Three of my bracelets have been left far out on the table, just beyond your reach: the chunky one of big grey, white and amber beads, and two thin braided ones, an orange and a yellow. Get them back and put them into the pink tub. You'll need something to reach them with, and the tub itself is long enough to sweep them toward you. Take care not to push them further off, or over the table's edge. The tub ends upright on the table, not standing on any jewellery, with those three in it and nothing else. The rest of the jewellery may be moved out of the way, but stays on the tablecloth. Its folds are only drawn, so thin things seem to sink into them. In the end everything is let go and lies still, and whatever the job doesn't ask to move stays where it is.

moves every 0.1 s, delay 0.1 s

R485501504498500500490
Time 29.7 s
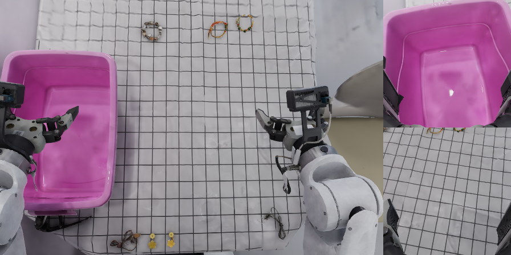C579 R562657292485558580598498519121e573655173 L437653293506555583600501492121e430651169

R470501508495501501490
R446500513493500502476
R432499518491500503481
R423499519491500503471
R422497520491500503481
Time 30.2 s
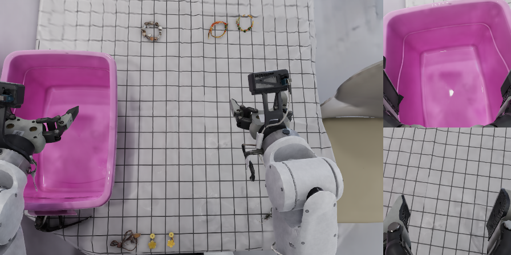C579 R542659297487568573599501516093e564656185 L437653293506555583600501492121e430651169

R421499517490499503476
R423499517490500503485
R423500515490500503483
R422500513490500503490
R422500510490500503491
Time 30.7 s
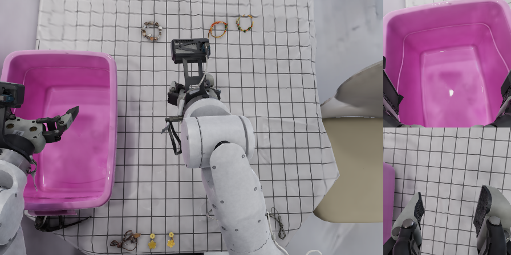C579 R506660304486579559599507513061e543648204 L437653293506555583600501492121e430651169

R422501509490500503495e468464537
R429501507491500502494e475461536
R440500509492500500500
R457499506495500500500
R470497502497499501500
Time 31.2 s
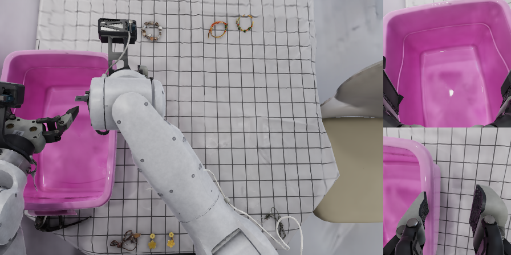C579 R473662308484588546599513510052e527631219 L437653293506555583600501492121e430651169

R487498501e500488512
R496498502e502494507
R502499503
hold
hold
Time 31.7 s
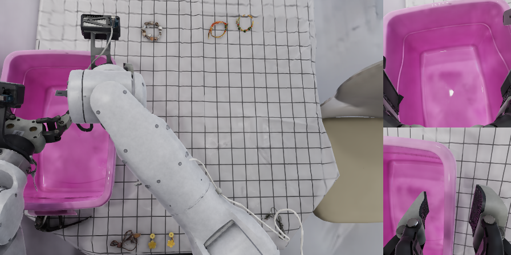C579 R467662308483588544599514510052e525626223 L437653293506555583600501492121e430651169

hold
R500506500
R499513500500501500500
R497525498
R495531497e504502501
R495525496e506500504
R502516500500501498500
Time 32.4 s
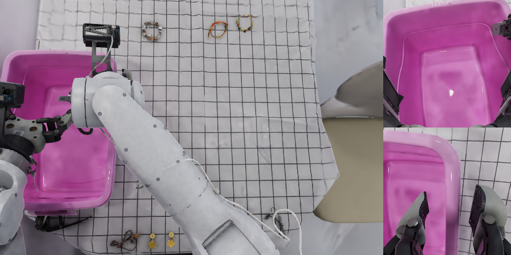C579 R466671308483588544598515509052e526627222 L437653293506555583600501492121e430651169

R501506501500501499460
R499502499500500500460
R498499500500500500460
R499499500500500500478
R499500500500500500481
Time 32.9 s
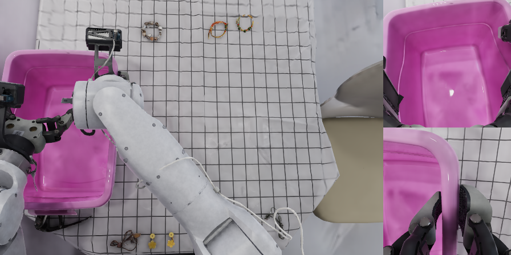C579 R466674308484589544599513508019e526627223 L437653293506555583600501492121e430651169

R499500500500500500481
R499500500500500500481
R505493501500499498490
R511487503500499496490
R524487508501498497490
R533491512502498498490e531509511
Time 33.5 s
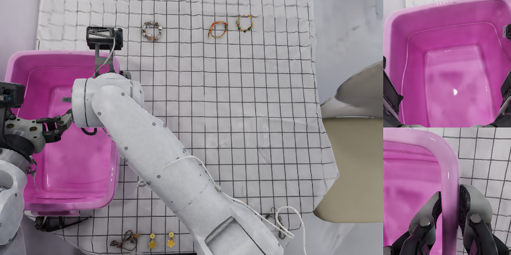C579 R469671308486589543599510510019e528627224 L437653293506555583600501492121e430651169

R535497512e532509510
R537498513502498498490
R537497513501497499490
R535499510
R536499510501499500490
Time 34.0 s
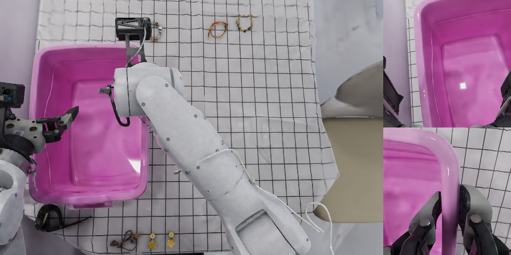C579 R485670313486589543599509514019e541631227 L437653293506555583600501492121e430651169

R536499511501498500490e531505504
R536500510500499500490e530502505
R538498512501498499490
R538497512
R536498511501499500490
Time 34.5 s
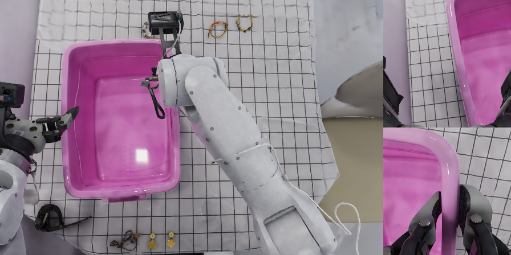C579 R501670317484589542598509518019e554633229 L437653293506555583600501492121e430651169

R535499510501498500490
R537498510
R536498510501499500490
R536498511500498500490e526495503
R537499511e527493504
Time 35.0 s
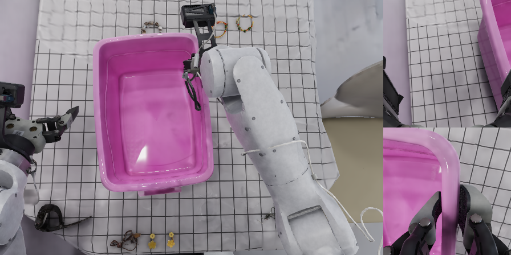C579 R517670322481589541597510522019e564634229 L437653293506555583600501492121e430651169

R539497512501499498490
R538497511501498499490
R538498511
R537498511501499500490
R536497511
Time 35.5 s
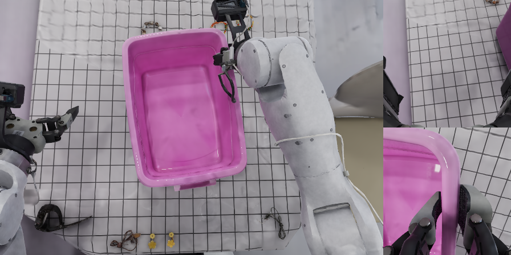C579 R534671326480589540596510526020e574631230 L437653293506555583600501492121e430651169

R538497511501498499490
R537497511e521488503
R537498511500499501490e520487503
R539500511
R532500509500500501490
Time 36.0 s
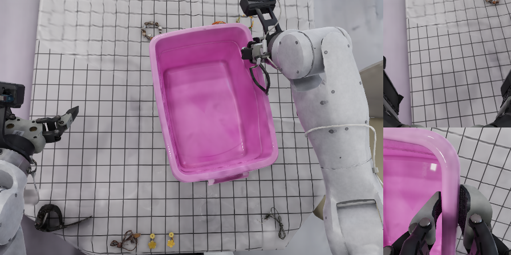C579 R550671331478589539595510530020e581627231 L437653293506555583600501492121e430651169

R521502507500500502490
R515504506500499503490
R510501504500500502535
R506497502500501501535
R503472502501500500530
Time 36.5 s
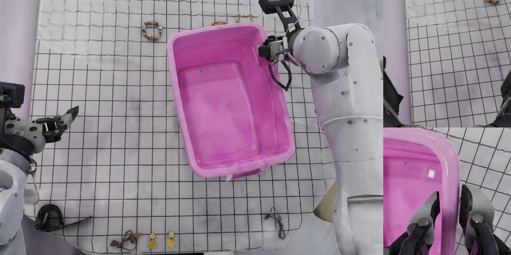C579 R558673333475589539594513531033e584625232 L437653293506555583600501492121e430651169

R504451501500500500511
R503460504e511486505
R503484503e508492502
R504501499
R502500500
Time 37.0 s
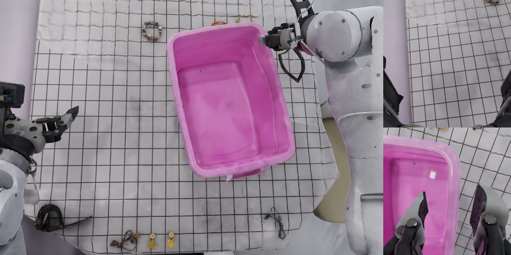C579 R558660334474589539594514531053e587621233 L437653293506555583600501492121e430651169

hold
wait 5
R492500490502501500500
R483501481503501499500
R469503465505500499500
R460504454507500499500
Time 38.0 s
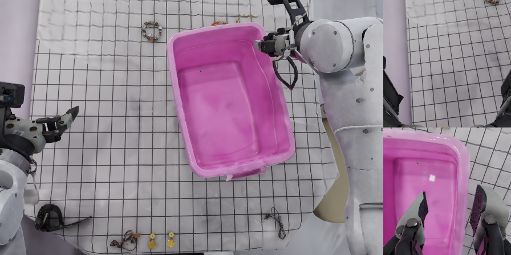C579 R554660329476587542595512529053e589625229 L437653293506555583600501492121e430651169

R455505447507500498500e517523467
R454506446507500498500e515516472
R455505447507500498500
R454505447507500498500
R453504447507500498500
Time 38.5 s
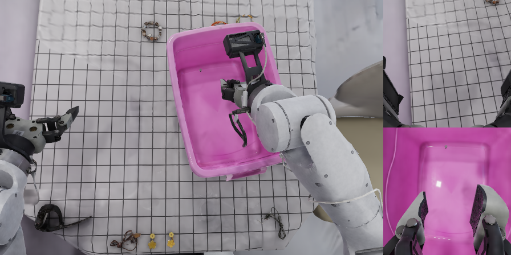C579 R533661304480581555596506527053e594635215 L437653293506555583600501492121e430651169

R451504447507499499500
R451503449506499500500
R454503450505499500500
R465501463504499500500
R475501474502498500500e480516488
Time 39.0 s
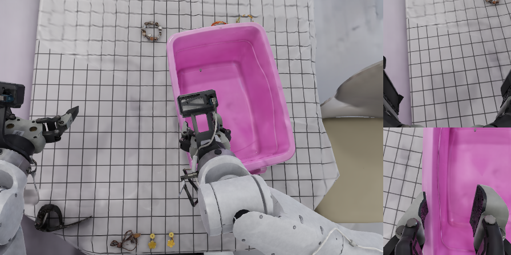C579 R513662281484575564597500524053e590641210 L437653293506555583600501492121e430651169

R487500488e485514488
R492501493
hold
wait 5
R500506500
R500512500
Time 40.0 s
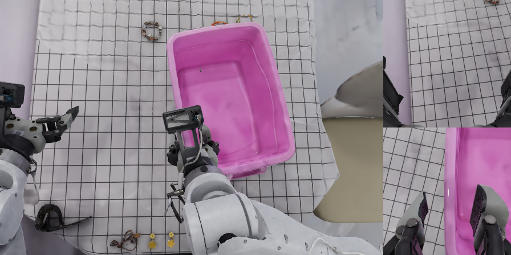C579 R509663276483574565597500526053e586645206 L437653293506555583600501492121e430651169

R501522499e491514475
R501528499e487518468
R500526497
R500517497
R500507499500501500460e494505489
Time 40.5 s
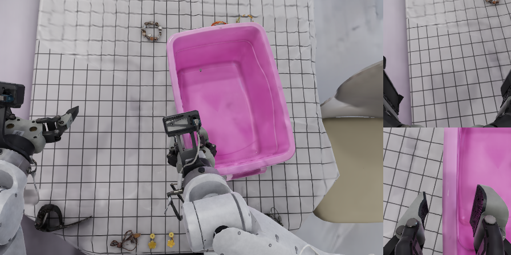C579 R509672276483574565597500526053e583650198 L437653293506555583600501492121e430651169

R500503500500500500460e494505491
R500502499500500501460
R500501500500500500476
R500501499499501500479
R500501499499500500479
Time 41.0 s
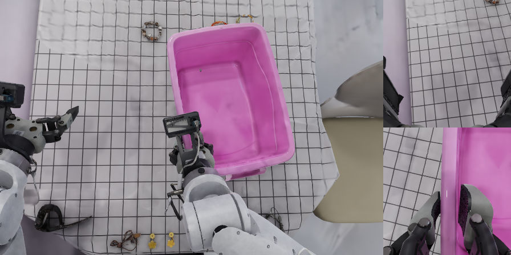C579 R509673276483573566597499526021e581651195 L437653293506555583600501492121e430651169

R500501500500500500479
R503489503
R506478505
R513461513
R518450519502499500481e497495516
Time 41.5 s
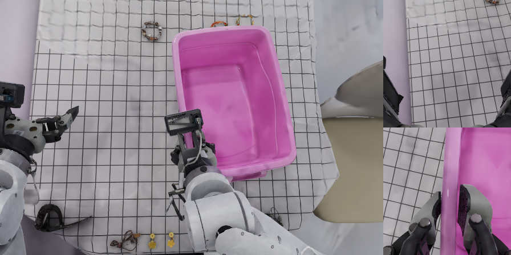C579 R510669276483576563597500526020e582650198 L437653293506555583600501492121e430651169

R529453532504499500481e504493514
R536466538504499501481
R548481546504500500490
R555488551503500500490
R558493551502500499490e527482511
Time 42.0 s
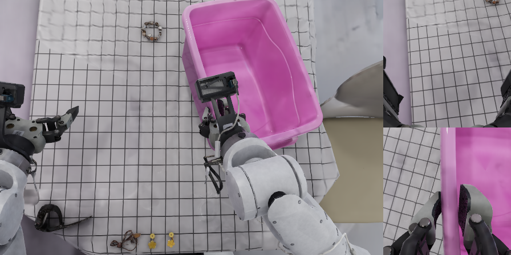C579 R525656291479575563595501531020e587646204 L437653293506555583600501492121e430651169

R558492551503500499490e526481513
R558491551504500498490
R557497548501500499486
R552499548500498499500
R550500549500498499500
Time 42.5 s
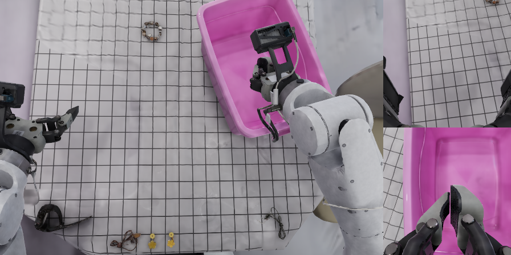C579 R550655315476574563594500535000e595639209 L437653293506555583600501492121e430651169

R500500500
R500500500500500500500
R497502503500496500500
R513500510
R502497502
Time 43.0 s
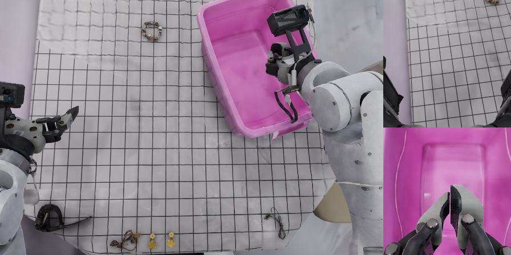C579 R556656322475574562593500537000e596636213 L437653293506555583600501492121e430651169

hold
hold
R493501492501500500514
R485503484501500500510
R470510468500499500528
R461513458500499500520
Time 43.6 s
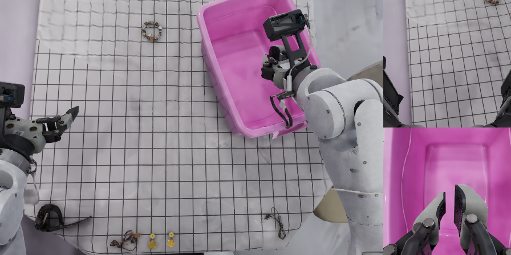C579 R553656318476573564593500536013e596638210 L437653293506555583600501492121e430651169

R456515454500498500531
R457514456500498500521
R468511467499499500519
R478508477499499500509
R490503490500499500505e503499498
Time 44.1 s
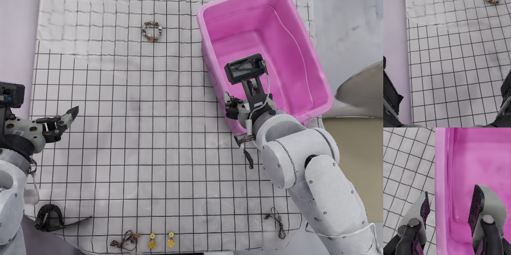C579 R536661300476573564593499536051e594643201 L437653293506555583600501492121e430651169

R495502495e504497500
hold
hold
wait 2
R499506499
R499512499
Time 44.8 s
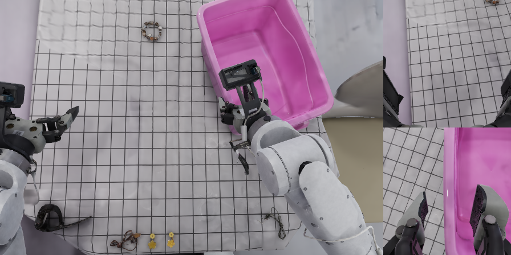C579 R534662298475573564593499537053e595643200 L437653293506555583600501492121e430651169

R500524498
R501530497498499500500
R500526496
R500517497
R499508498500500500460
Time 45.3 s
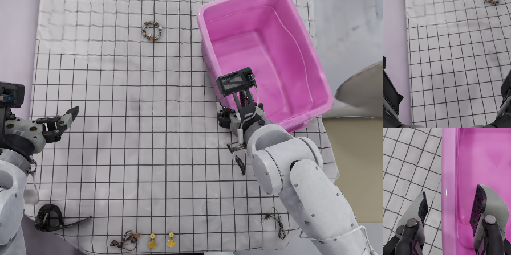C579 R535671297475573563593500537053e595645197 L437653293506555583600501492121e430651169

R499504499500500500460
R499502499499500500460
R499501499499500500476
R499501499499500500479
R499502499500500500479
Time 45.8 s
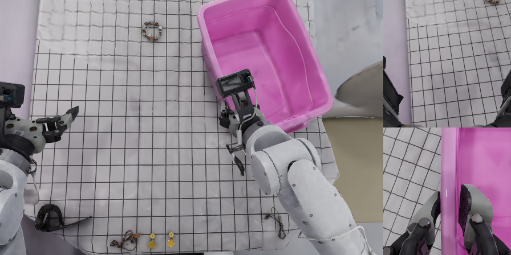C579 R535673297475574563593499538022e595645197 L437653293506555583600501492121e430651169

R499501499500500500479
R500490499
R501480499
R503461501
R505448502502500500481
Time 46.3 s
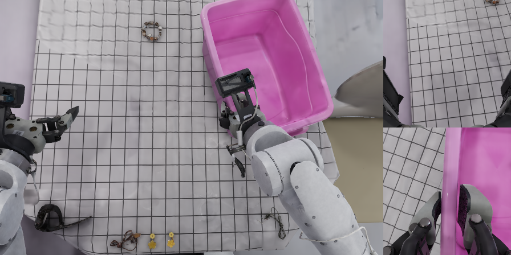C579 R534669295475575561593500538020e595644198 L437653293506555583600501492121e430651169

R514451517504499500481
R523463529504499500481
R536480540503501499490
R541487547503501500490e511483518
R543491549503500500490e510482519
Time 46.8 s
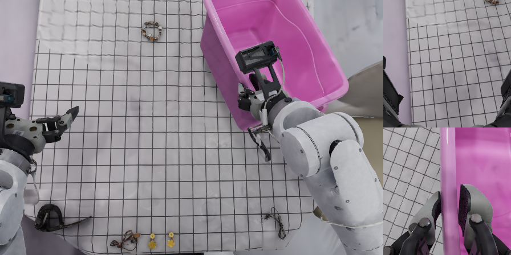C579 R543656305473575560592501540020e597639206 L437653293506555583600501492121e430651169

R545491550503500499490
R543492550503500499490
R540492550503499500490
R536494550503498500490
R535496551503498500490
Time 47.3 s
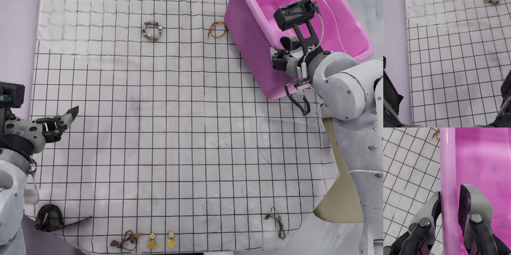C579 R562657327471575559590500543021e598631217 L437653293506555583600501492121e430651169

R532499552502497500490
R530500552502496501490
R526504545503497500490
R522509537504498498490
R511519523507500496490
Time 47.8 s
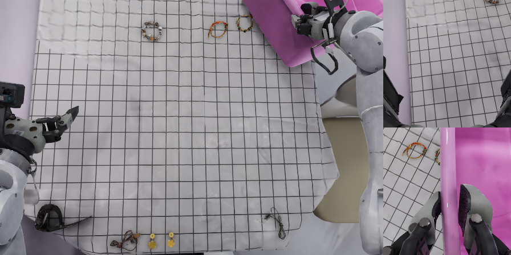C579 R577662350468573560587498549020e590618233 L437653293506555583600501492121e430651169

R503525511510502495490
R499523503509501496490
R499516500506500497490
R502506500503500499490
R502500500
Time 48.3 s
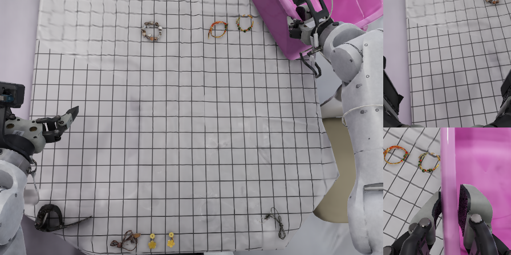C579 R578672355473567569587487547020e587619234 L437653293506555583600501492121e430651169

R503499500
R503500500
R503500500
R503499500
R502500500
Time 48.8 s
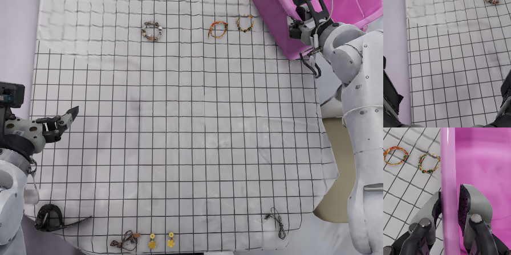C579 R578672355473567569587487547020e587619234 L437653293506555583600501492121e430651169

R502500500
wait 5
R493500495501498497490
R486501490502495495490
R475502483503492495490
R467502478503491495490
R472502482502492497490
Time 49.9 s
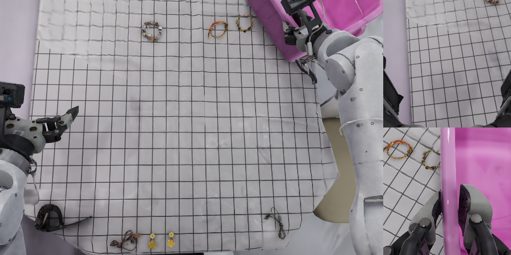C579 R574672350474567570583480551020e591624229 L437653293506555583600501492121e430651169

R474501480501493499490
R473501476500495500490
R475501479500496500490
R475501479500496501490
R472501476500496501490
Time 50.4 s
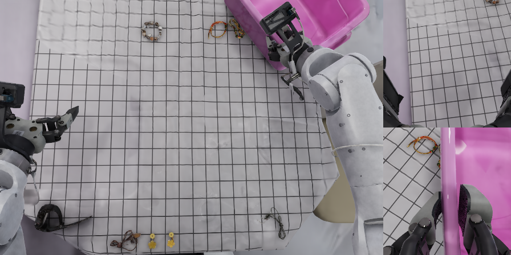C579 R563673341470566568578476557020e596630221 L437653293506555583600501492121e430651169

R475501480500496501490
R472501481
R468501480
R470501483
R466501488
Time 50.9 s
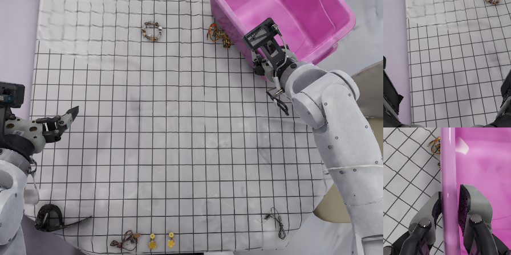C579 R553673332469566568577476559020e597634215 L437653293506555583600501492121e430651169

R461501490
R463501491500497501490
R461501497500496501490
R460501502e475507510
R463500502e477506509
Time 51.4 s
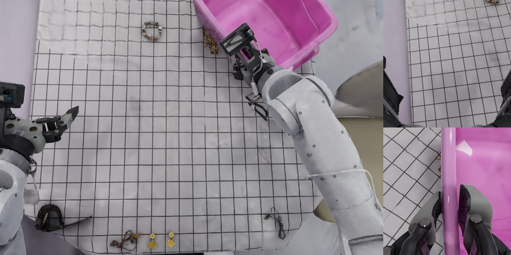C579 R540673330469566568576475559020e592636216 L437653293506555583600501492121e430651169

R462500503499497502490
R462500507499497502490
R465500505499497501490
R463500505499495501490
R460500507499494501490
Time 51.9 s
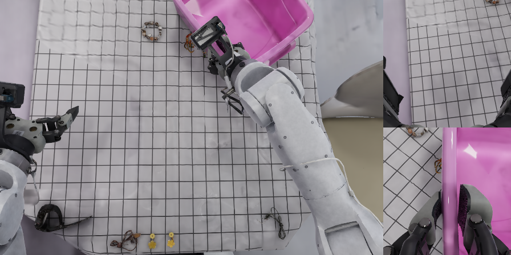C579 R526673333466566567575476562020e582637221 L437653293506555583600501492121e430651169

R465500505500494501490
R463500501500491501490
R460500501500487501490
R466499499499489501490
R473499492499487501490
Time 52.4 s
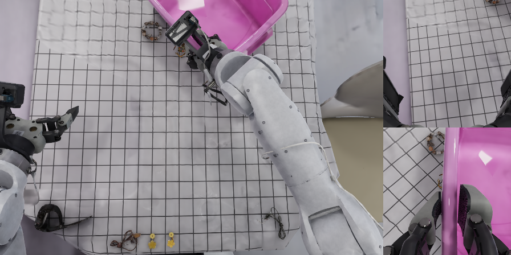C579 R511673336457566562566476571020e575634227 L437653293506555583600501492121e430651169

R476499487500482500490
R479499482500479500490
R486499480500480500490
R493498477500481501490
R495498475500481501490
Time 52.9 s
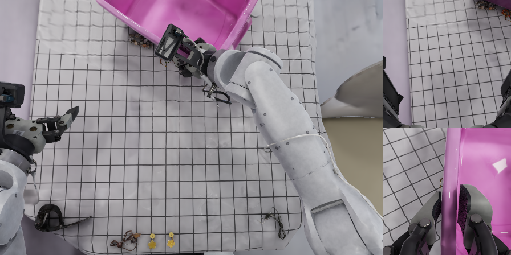C579 R503673328440566545541477588020e576631230 L437653293506555583600501492121e430651169

R497499470500480500490
R497499466500480500490
R497499463500483500490
R497499462500485500490
R496499465500488501490e521493496
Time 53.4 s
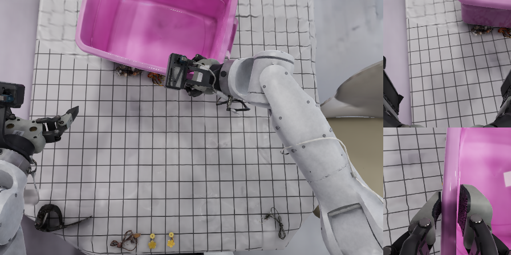C579 R503673314429567524511477597020e583629228 L437653293506555583600501492121e430651169

R495499465500491501490e524492494
R497499463500492499490
R497499463500492500490
R496499462500494501490
R496499460499495501490e523495488
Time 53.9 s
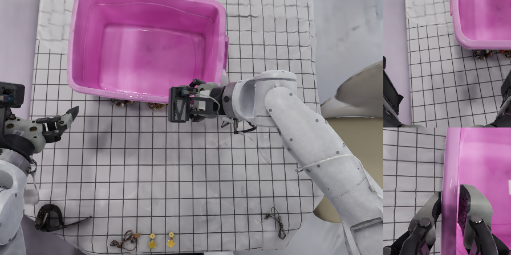C579 R503673298427566514497476597020e594628224 L437653293506555583600501492121e430651169

R496499462499495501490e522492490
R498500462500496500490
R499499461500497500490
R499499460499497500490
R500499460499497501490
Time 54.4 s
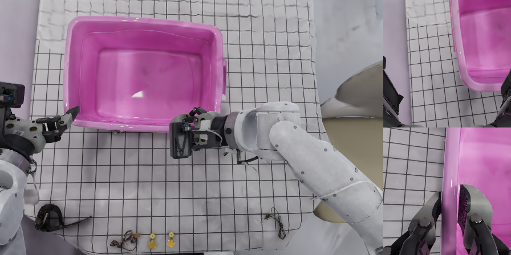C579 R503673280426567511493476597020e604626217 L437653293506555583600501492121e430651169

R501499460
R501499462e518493484
R504499462498499500490e518491484
R507498460496500500490
R504499471496500500490
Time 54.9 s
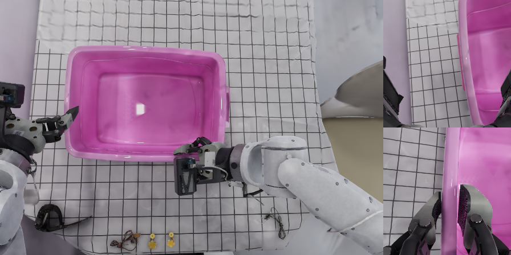C579 R506673264426567509492478597020e612624209 L437653293506555583600501492121e430651169

R503499481497501501490
R503499485497501501490
R502496494495502500490
R500493506494502500490
R501494522497502500490
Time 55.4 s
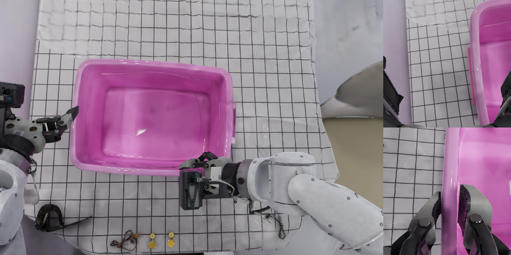C579 R508672257426567507496485599020e616622205 L437653293506555583600501492121e430651169

R503495533500503501490
R503495529
R511497525500505501490
R519498525500508501490
R521498524500508501490
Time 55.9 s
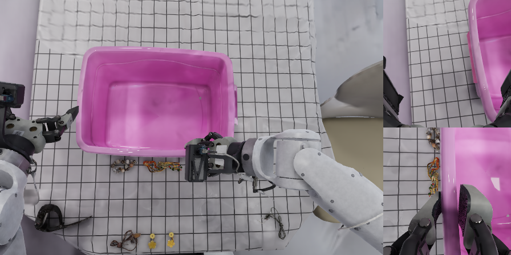C579 R512672269427567510502487599020e614622208 L437653293506555583600501492121e430651169

R524499522500508500490
R526500522500509500490
R521500518500508500490
R514500512500505500490
R510500508500503501490
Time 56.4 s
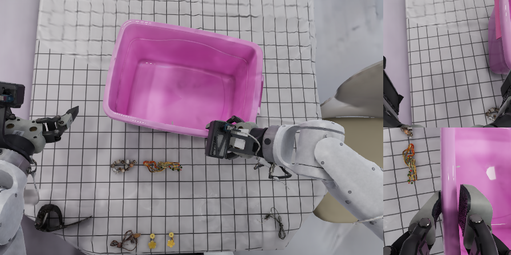C579 R523672279429568520515486598020e617619206 L437653293506555583600501492121e430651169

R507499506500503501529
R503498503500501500529
R499475499500500500524
R497453499500500500507
R498462502e503494500
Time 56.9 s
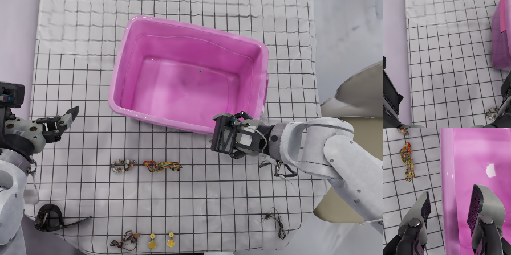C579 R526667280430568522518488598047e618618205 L437653293506555583600501492121e430651169

R498485501e500502499
R497499497
R496499497
R496499498
R496499498
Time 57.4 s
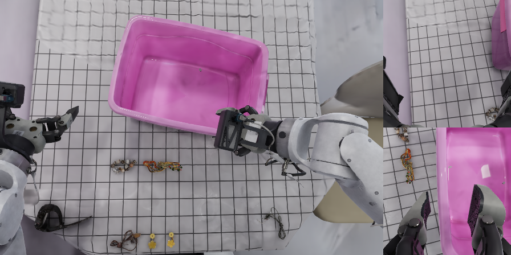C579 R526660281430568523519486597047e619616205 L437653293506555583600501492121e430651169

R497499498
hold
hold
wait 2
R492499488497498499500
R484499476494496497500
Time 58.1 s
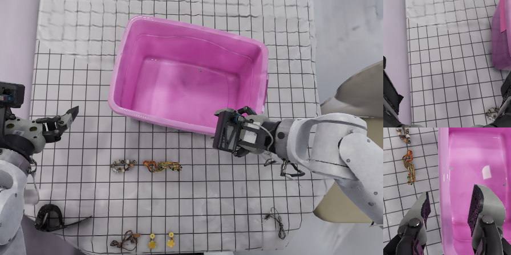C579 R525660280430568522518487598047e618617206 L437653293506555583600501492121e430651169

R472500462492493494500
R465503454490492491500
R466523465492492489500
R473541480496494487500
R480559491497496485500
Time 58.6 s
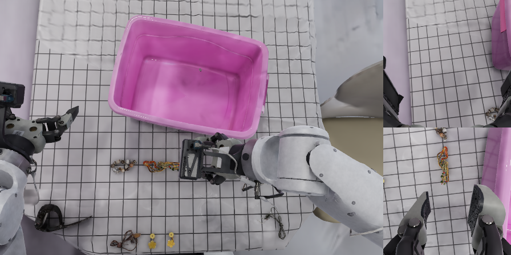C579 R512666264440580505507498600047e612620212 L437653293506555583600501492121e430651169

R481565495498496485500e461530515
R484563497498496486500e461528512
R484556494497497488500
R489539497498498491500
R492525498499499494500
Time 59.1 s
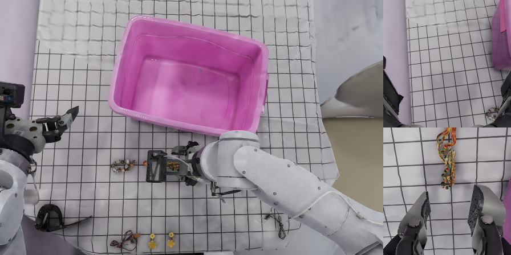C579 R505694262462592500501500600047e596631219 L437653293506555583600501492121e430651169

R497512500
R499505499
hold
hold
R501506500499500494500
R502510500499500488500
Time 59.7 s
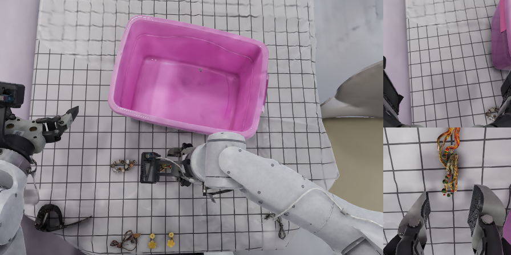C579 R504699262467594500500501600047e590633220 L437653293506555583600501492121e430651169

R499514500499499482500
R499518500499499477500
R496519500500499483500
R495518501500499491500e478492515
R500514501500500495500e490489513
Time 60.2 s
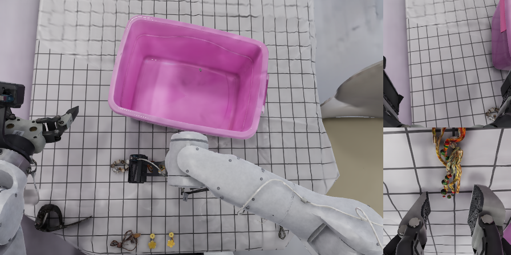C579 R504707261495600498500502600047e577634226 L437653293506555583600501492121e430651169

R502508504501500497500
R501503502501500499460
R500502501500500499460
R501501501500500499464
R501501501500500500479
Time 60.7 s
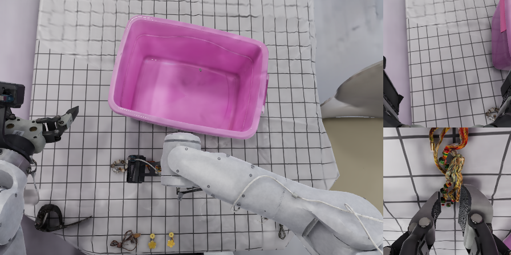C579 R503710262499600498500502600021e574632229 L437653293506555583600501492121e430651169

R502501501500500500479
R502501501500500500479
R502489501501500503490
R501477500501500506490
R499455502501501513490e534480504
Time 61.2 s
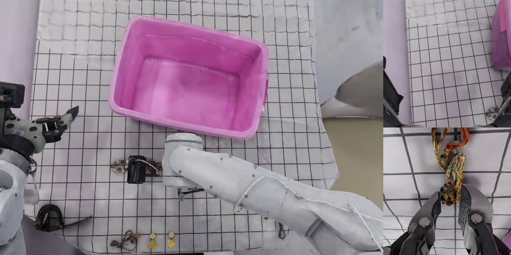C579 R504708261496600498500502600021e577630229 L437653293506555583600501492121e430651169

R499440503501502517490e543475502
R504431507503503519490
R502429505504504521490
R502428504504505521490
R502428504503505521490
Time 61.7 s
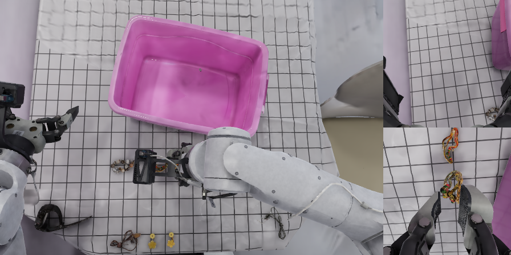C579 R503678261465593500504501600021e596622227 L437653293506555583600501492121e430651169

R502430504503504521490
R503433504503504520490
R503451503503503514490
R503468503502502509490
R501485501501501504490
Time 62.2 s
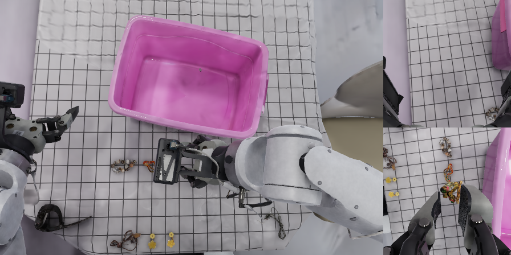C579 R503649262437578506510500600021e610615220 L437653293506555583600501492121e430651169

R501494501
hold
hold
hold
hold
R506492512
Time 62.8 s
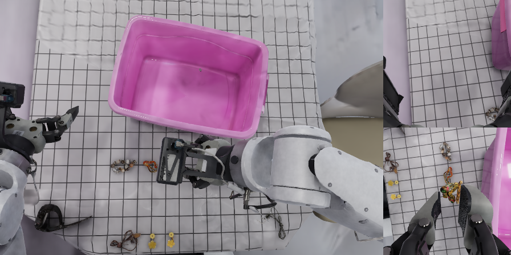C579 R504647262436576507510500599021e611614219 L437653293506555583600501492121e430651169

R511484523
R520483546500502500490
R525486559500503500490
R528492568500506499490
R528495567500506499490
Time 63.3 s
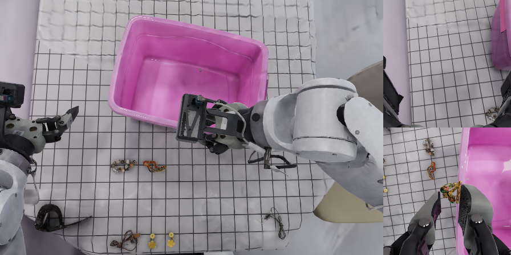C579 R512642280437577508512500599021e609611223 L437653293506555583600501492121e430651169

R524505559500505497490
R521514553499504494490e477498520
R513533535497502490490
R507547522497502487490
R501562507496500484490
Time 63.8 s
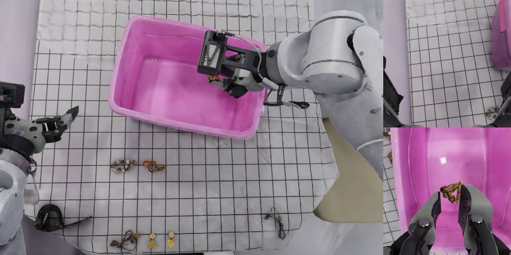C579 R524650305447584511520499598021e599610232 L437653293506555583600501492121e430651169

R498569500494499482490
R496574496494499481490
R495573496494499481490
R495571495495499486490
R494569496496499489490
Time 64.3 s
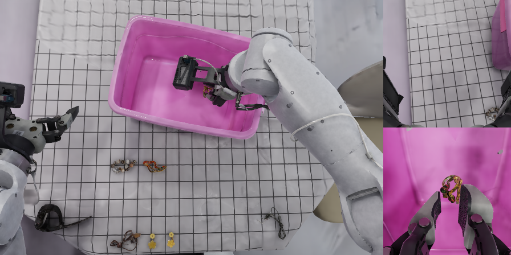C579 R525683307476597505520500598021e583615238 L437653293506555583600501492121e430651169

R497553496497500493490
R495535495498500496490
R497517498499499499523
R497509498499499500523
R498503499500500500519
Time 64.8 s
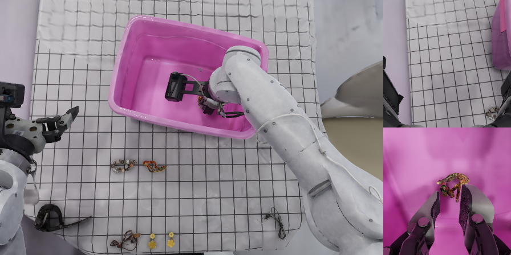C579 R524702307485599502520501598031e571619239 L437653293506555583600501492121e430651169

R498502499500500500505
R499501498
hold
hold
hold
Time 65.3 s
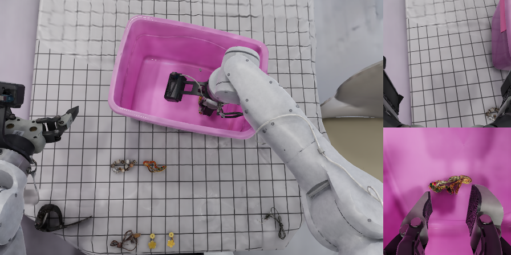C579 R523703307485599502520501598043e571619238 L437653293506555583600501492121e430651169

hold
R500487500500500501500
R500473500501500503500
R499450503503500508500
R500435503504500511500
R502429505506500517500
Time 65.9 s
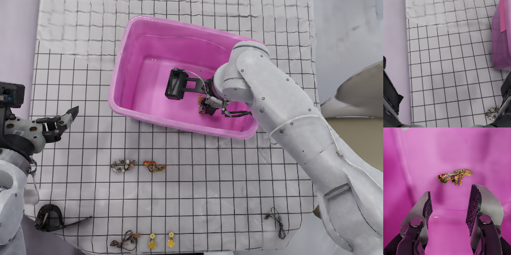C579 R522690305478597502520502598043e579618237 L437653293506555583600501492121e430651169

R502430505507500522500
R501438499506500522500
R497444493506500520500
R485463476504498514500
R477477463502497508500
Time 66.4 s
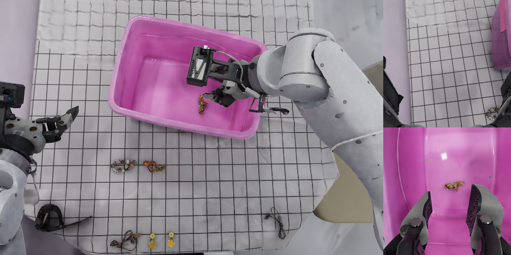C579 R520660303446583510519500598043e598614231 L437653293506555583600501492121e430651169

R467491449501494504506
R463496445501494501506
R461500441500494500506
R460500440500493500500e494518492
R465508447500494499500e490519495
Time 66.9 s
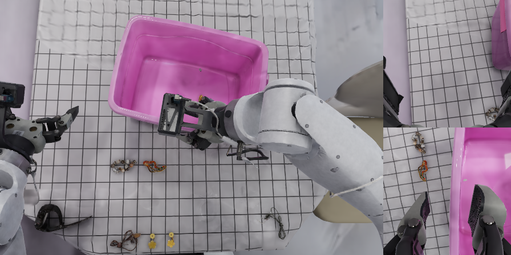C579 R505657278441581507512500599049e602618225 L437653293506555583600501492121e430651169

R466513452500494499500
R478533467499495494500
R486549479499495491500
R494562491498497489500
R496567495498497488500
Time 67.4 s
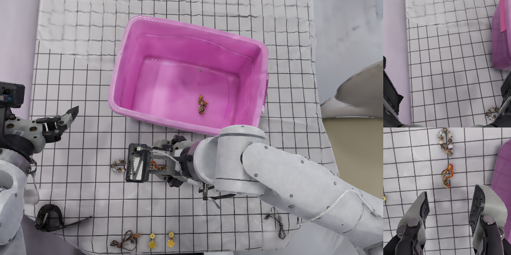C579 R494672263450586503504499600050e595626224 L437653293506555583600501492121e430651169

R498562497498497489500
R497554496498497491500
R498537498499498494500e482513497
R497524497499499496500e486511496
R497510498
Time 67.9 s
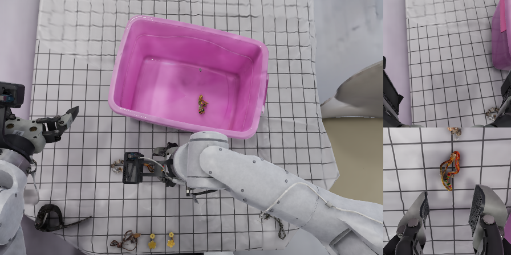C579 R494697262464593499500501600050e586632225 L437653293506555583600501492121e430651169

R497502500
hold
hold
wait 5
R500504500500500494500
R500509500500501488500
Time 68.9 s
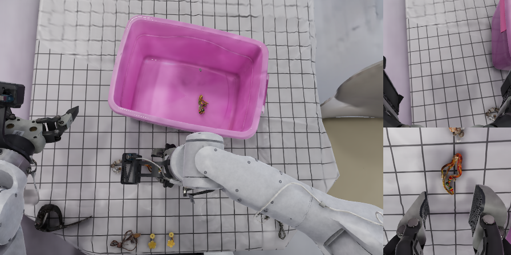C579 R494699262467594499500501600050e582633225 L437653293506555583600501492121e430651169

R497515498500501482500
R496519497499500477500
R494519497499499483500
R493518498499499491500e473491512
R499515499500500495500e487490510
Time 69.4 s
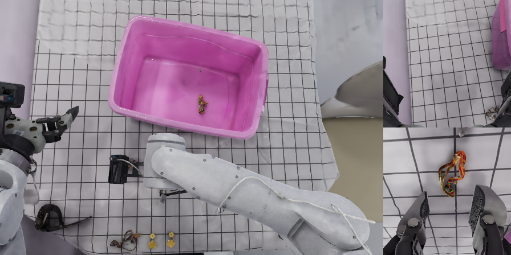C579 R492707261495600498502502600050e567633229 L437653293506555583600501492121e430651169

R501509502501500497500
R500504500500500499460
R500502499500500500460
R501502500500500500461
R501501500500500500479
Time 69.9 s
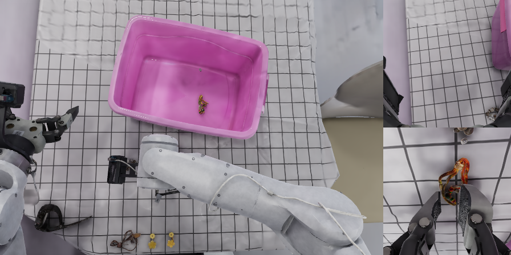C579 R492710261499600499502501600020e564631231 L437653293506555583600501492121e430651169

R501501499500500500482
R501502499500500500482
R501501499500500499482
R501490499500500503490
R501478499500500506490
R500456502501501512490e535483507
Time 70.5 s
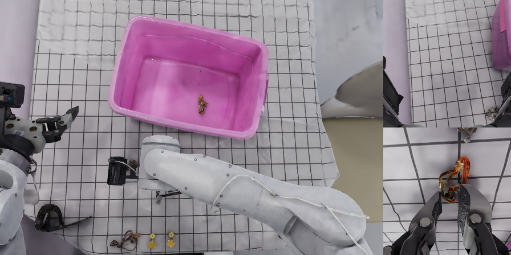C579 R492708260496600498501502600019e567630231 L437653293506555583600501492121e430651169

R499441503502502517490e544478507
R502432506504503520490
R503430505503504521490
R502428504503504521490
R502428504503504521490
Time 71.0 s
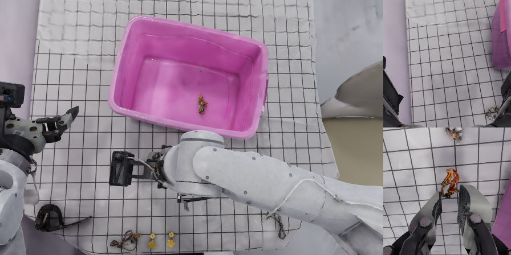C579 R492679260465594501505501600019e587623231 L437653293506555583600501492121e430651169

R502431504503504521490
R503434504504504520490
R503452503503503514490
R502468502502502509490
R501485501501501505490
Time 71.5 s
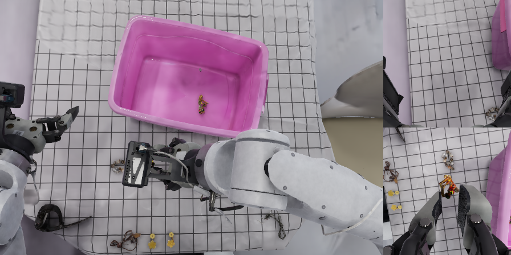C579 R492650261438578507510500599019e601618226 L437653293506555583600501492121e430651169

R501494500
hold
hold
hold
hold
hold
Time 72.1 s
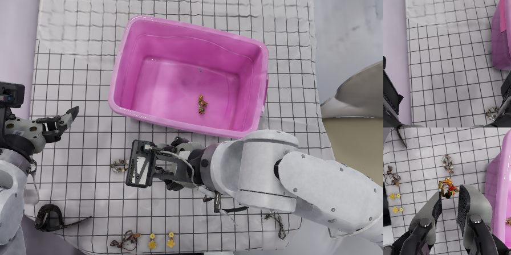C579 R493648261435576508511499599019e603617225 L437653293506555583600501492121e430651169

hold
R505492512
R511485525
R521483549500503499490
R527486562500504498490
R530492569500505498490
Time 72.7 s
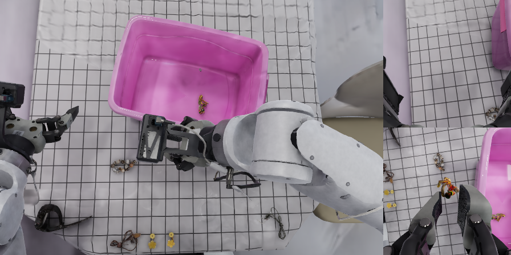C579 R498643273436576507511500599019e602614227 L437653293506555583600501492121e430651169

R530496569500505499490
R528504564500505498490e483496514
R525509559500505497490e479497516
R516527541499503495490
R511542528498502493490
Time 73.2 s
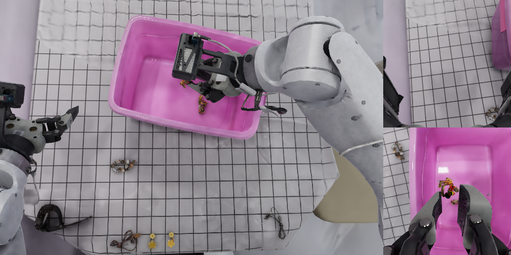C579 R512645304440579512518499598019e596611233 L437653293506555583600501492121e430651169

R504561511497501490490
R500571502496501489490
R497576496496499489490
R497576497496499489490
R497574496496500490490
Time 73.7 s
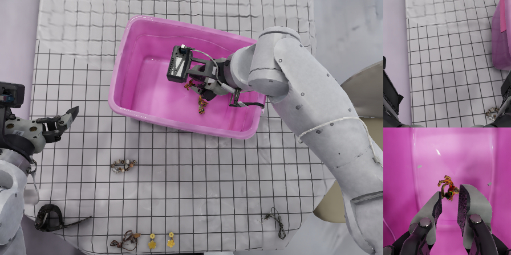C579 R515676310455589510520499598019e585616236 L437653293506555583600501492121e430651169

R496571496497500492490
R497553496497499494490
R497537496498500495490
R497518499499500498525
R498509498499500499525
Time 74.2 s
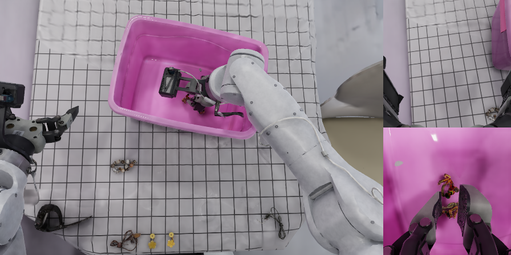C579 R514702309465593507520500598020e572622237 L437653293506555583600501492121e430651169

R500503500500500500521
R499501500500500500506
hold
hold
hold
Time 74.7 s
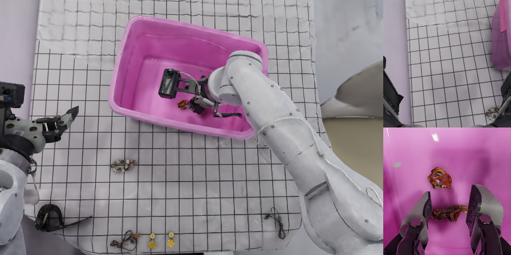C579 R514703309465593506520501598043e571622237 L437653293506555583600501492121e430651169

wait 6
R500486500501500501500
R500471500501500503500
R501449503502500507500
R503435504503500508500
R503427505505500511500
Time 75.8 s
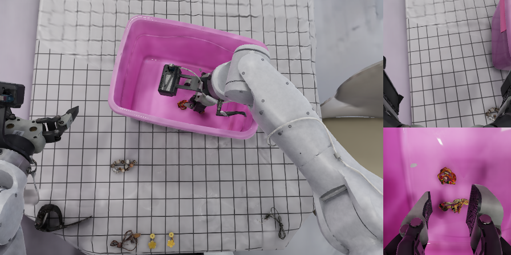C579 R513690307460591506519502598043e578620237 L437653293506555583600501492121e430651169

R503427505505501513500
R500437497504500511500
R495445490503497510500
R483464472502492507500
R475479460502490503500
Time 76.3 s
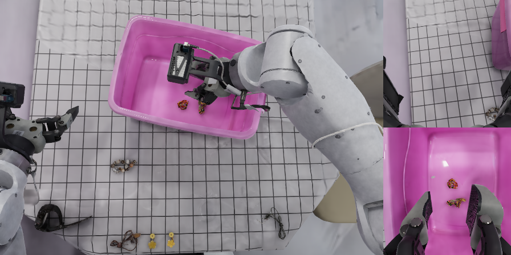C579 R510660304443582508515501599043e591615234 L437653293506555583600501492121e430651169

R466493447501487501508
R464499442500486500508
R463502440500485500509
R461501440500485500506e489514498
R463510448500487499506e482515500
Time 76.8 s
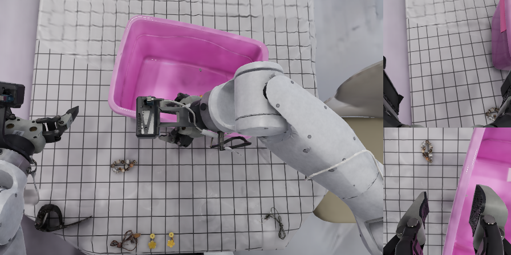C579 R494656278441581496492500600053e592618232 L437653293506555583600501492121e430651169

R464517456500488498500
R469537472501492494500
R471551484501495491500
R474561491501497489500
R474563495501497489500
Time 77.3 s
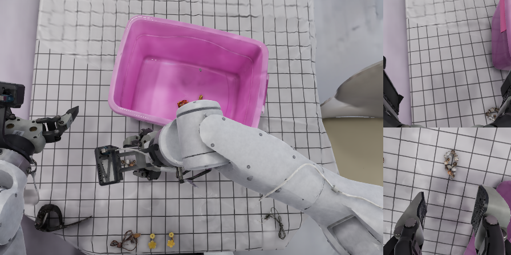C579 R479673264451587490478499598057e579625233 L437653293506555583600501492121e430651169

R477559496501497490500
R479553496501498491500
R485536496500498494500
R489523496500499496500
R495510500
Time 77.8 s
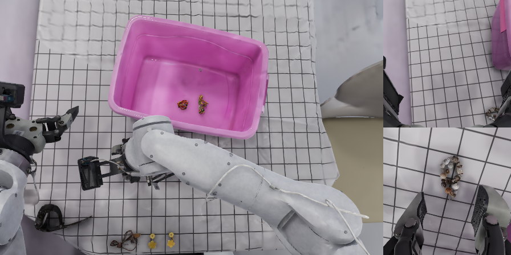C579 R470697263465593490474500597057e562629233 L437653293506555583600501492121e430651169

R498503499
hold
hold
R503504501501501495500
R506509502502502490500
R508514502503502483492
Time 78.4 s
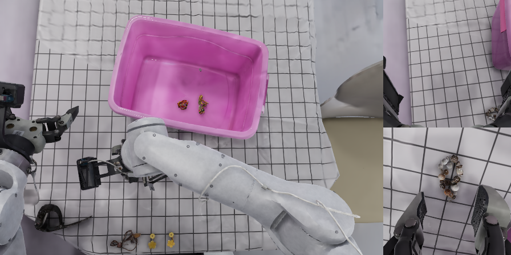C579 R470700263471595492475501597057e558629232 L437653293506555583600501492121e430651169

R511517503504503478492
R505517502504502482493
R500516500503501489500
R500512500501501494500
R500509499
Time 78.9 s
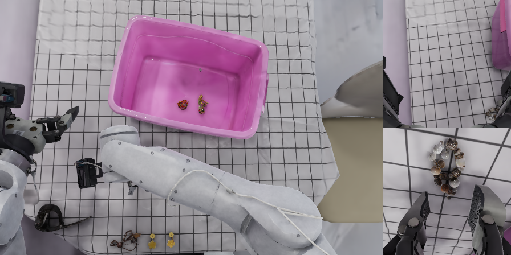C579 R473708264498600498480501598048e545627232 L437653293506555583600501492121e430651169

R500504499500500499460e497495503
R500502499500500500460e500495504
R501499503501499500463
R500499502501500500476
R501500501500500500478
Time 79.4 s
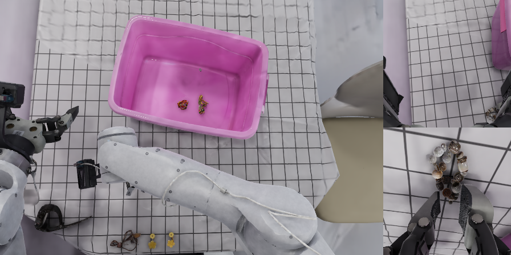C579 R473709264499600498480502598022e543626232 L437653293506555583600501492121e430651169

R501501500500500500479
R501501500500500500483
R501501500500500500483
R501501500500500500483
R501503500
R501505500
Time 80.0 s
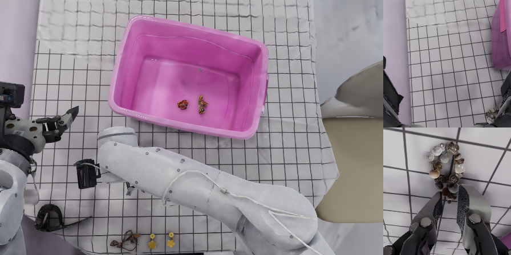C579 R473709264499600498479501598017e544626232 L437653293506555583600501492121e430651169

R501492500499500503490
R500479500499501506490
R503454501499502513490
R504437502499503518490
R513430506499505520490e565486510
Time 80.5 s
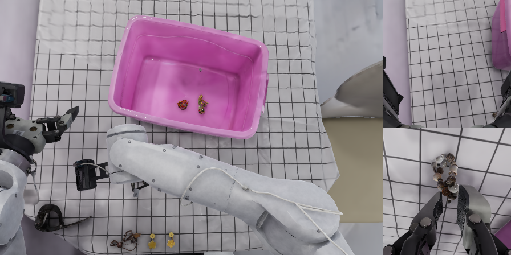C579 R473698263486599496481502598017e554625234 L437653293506555583600501492121e430651169

R516428505499507521490e565484505
R519426506500508521490
R518426505500508522490
R518429505500508521490
R518431504500508520490
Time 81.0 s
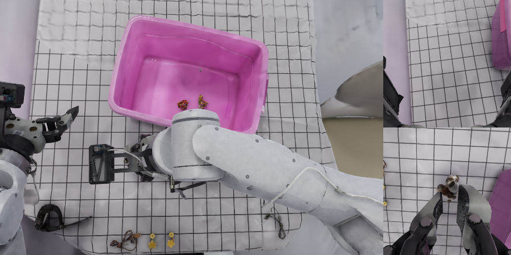C579 R481664263451587496493500600017e583620235 L437653293506555583600501492121e430651169

R513449502501505515490
R509466502501504510490
R504484501500502504490
R501493501
R500497500
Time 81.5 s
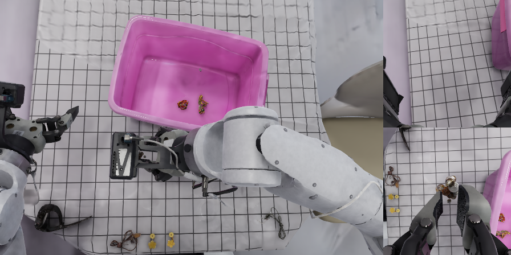C579 R486646264435576500500500600017e595618230 L437653293506555583600501492121e430651169

R499497500
R499497500
R499497500
R499498500
hold
hold
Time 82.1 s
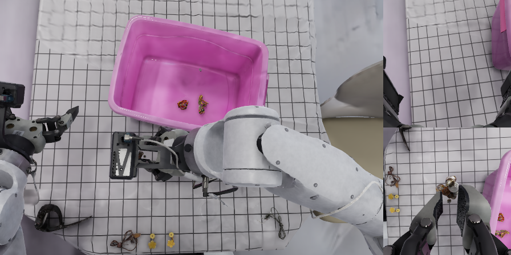C579 R486646264435576500500500600017e595618231 L437653293506555583600501492121e430651169

hold
R505492513
R510484525
R518483548500507500490
R523487562500512499490
R528494570500516498490
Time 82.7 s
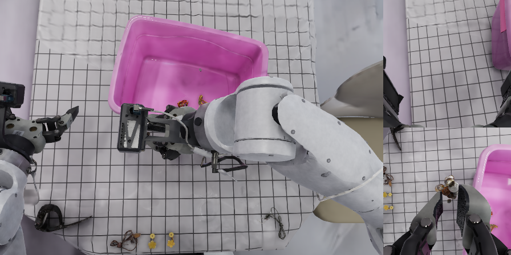C579 R491641277436576503505500600017e594614233 L437653293506555583600501492121e430651169

R527497570500519499490
R524507562500518498490
R521515554499515497490
R514534537498510494490
R509550523497506492490
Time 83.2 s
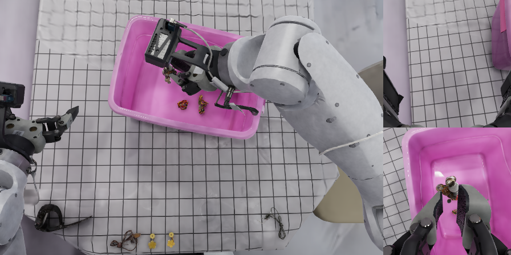C579 R503644307443579520533499594017e590612236 L437653293506555583600501492121e430651169

R503565507495502491490
R501574500494501490490
R499578496494500490490e471523498
R498578496495500490490e466523498
R496575495495500492490
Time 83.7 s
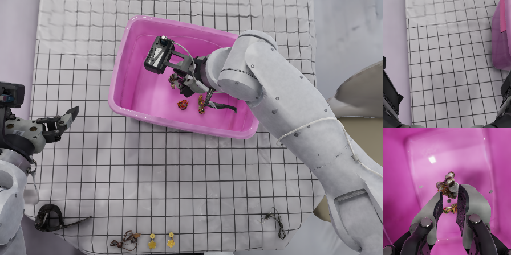C579 R505675312458589518537499593016e579617238 L437653293506555583600501492121e430651169

R497573495495499492490
R499555496496500494490
R499537496497500496490
R499519498499500498528
R500511498499500499528
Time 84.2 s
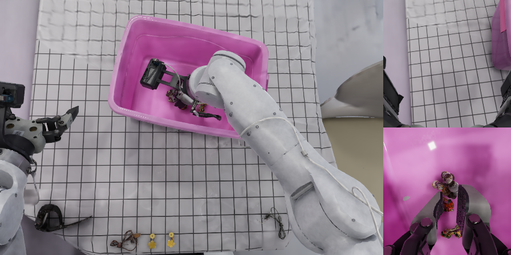C579 R504701311466593513536500593018e564622238 L437653293506555583600501492121e430651169

R500505498500500500523
R501503499500500499506
R501502499
R502502499
R501501499
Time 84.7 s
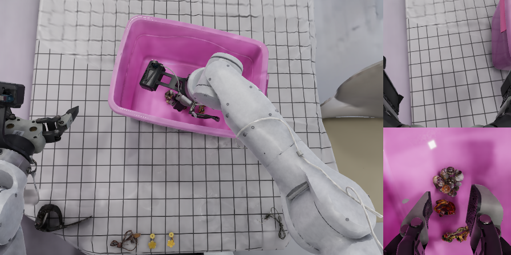C579 R504703311467594512537501593042e563622238 L437653293506555583600501492121e430651169

R501501499
R502502500
R502501500
hold
hold
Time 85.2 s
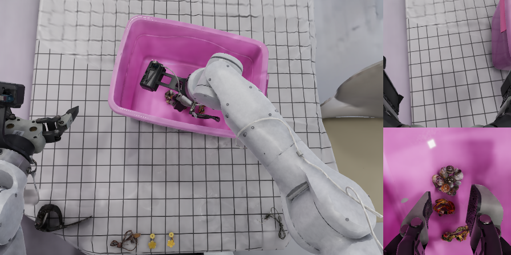C579 R504703311467594512537500593042e563622238 L437653293506555583600501492121e430651169

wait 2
R500487500500500502500
R500473500501500503500
R500450502503500506500
R500434503504500508500
R501426505506500511500
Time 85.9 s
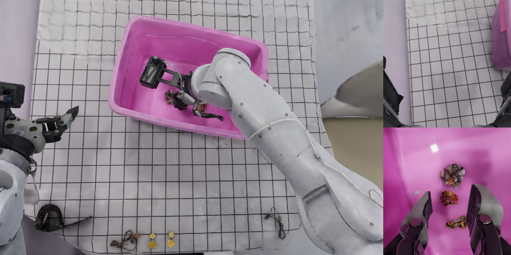C579 R503690309462592513536502593042e571622237 L437653293506555583600501492121e430651169

R502426505507500512500
R510433500507502512500e533500488
R515439496506503511500e533503484
R531455486505507509500
R544465479505510507500
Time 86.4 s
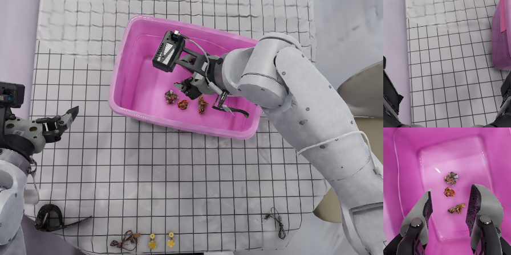C579 R507658308446581523539500592042e589620232 L437653293506555583600501492121e430651169

R554476474504511506500
R556480473503511505500
R544487479502509503500
R531491486502506501500
R514496493
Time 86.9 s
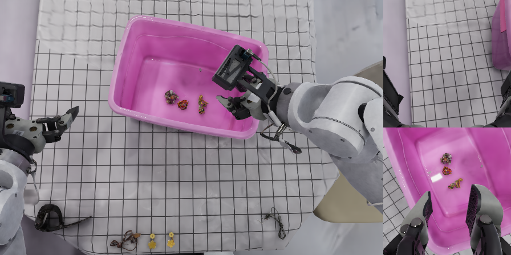C579 R529647297443574536554500584042e611619215 L437653293506555583600501492121e430651169

R506498499e501503495
Re497505499
R498498500
hold
hold
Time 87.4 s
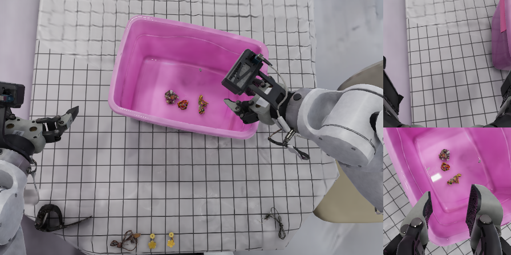C579 R532647296444574537555499583042e614619212 L437653293506555583600501492121e430651169

hold
hold
hold
hold
hold
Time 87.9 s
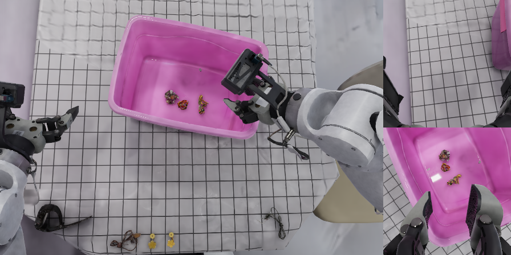C579 R532646296444574538555499584042e614619212 L437653293506555583600501492121e430651169

hold
hold
hold
hold
hold
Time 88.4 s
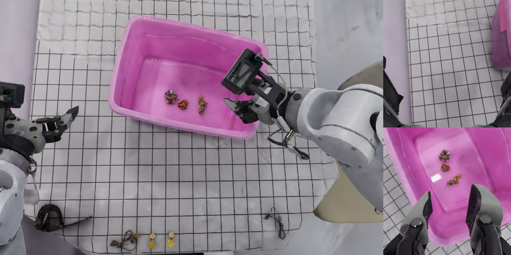C579 R532646296444574538555499584042e614619212 L437653293506555583600501492121e430651169

done
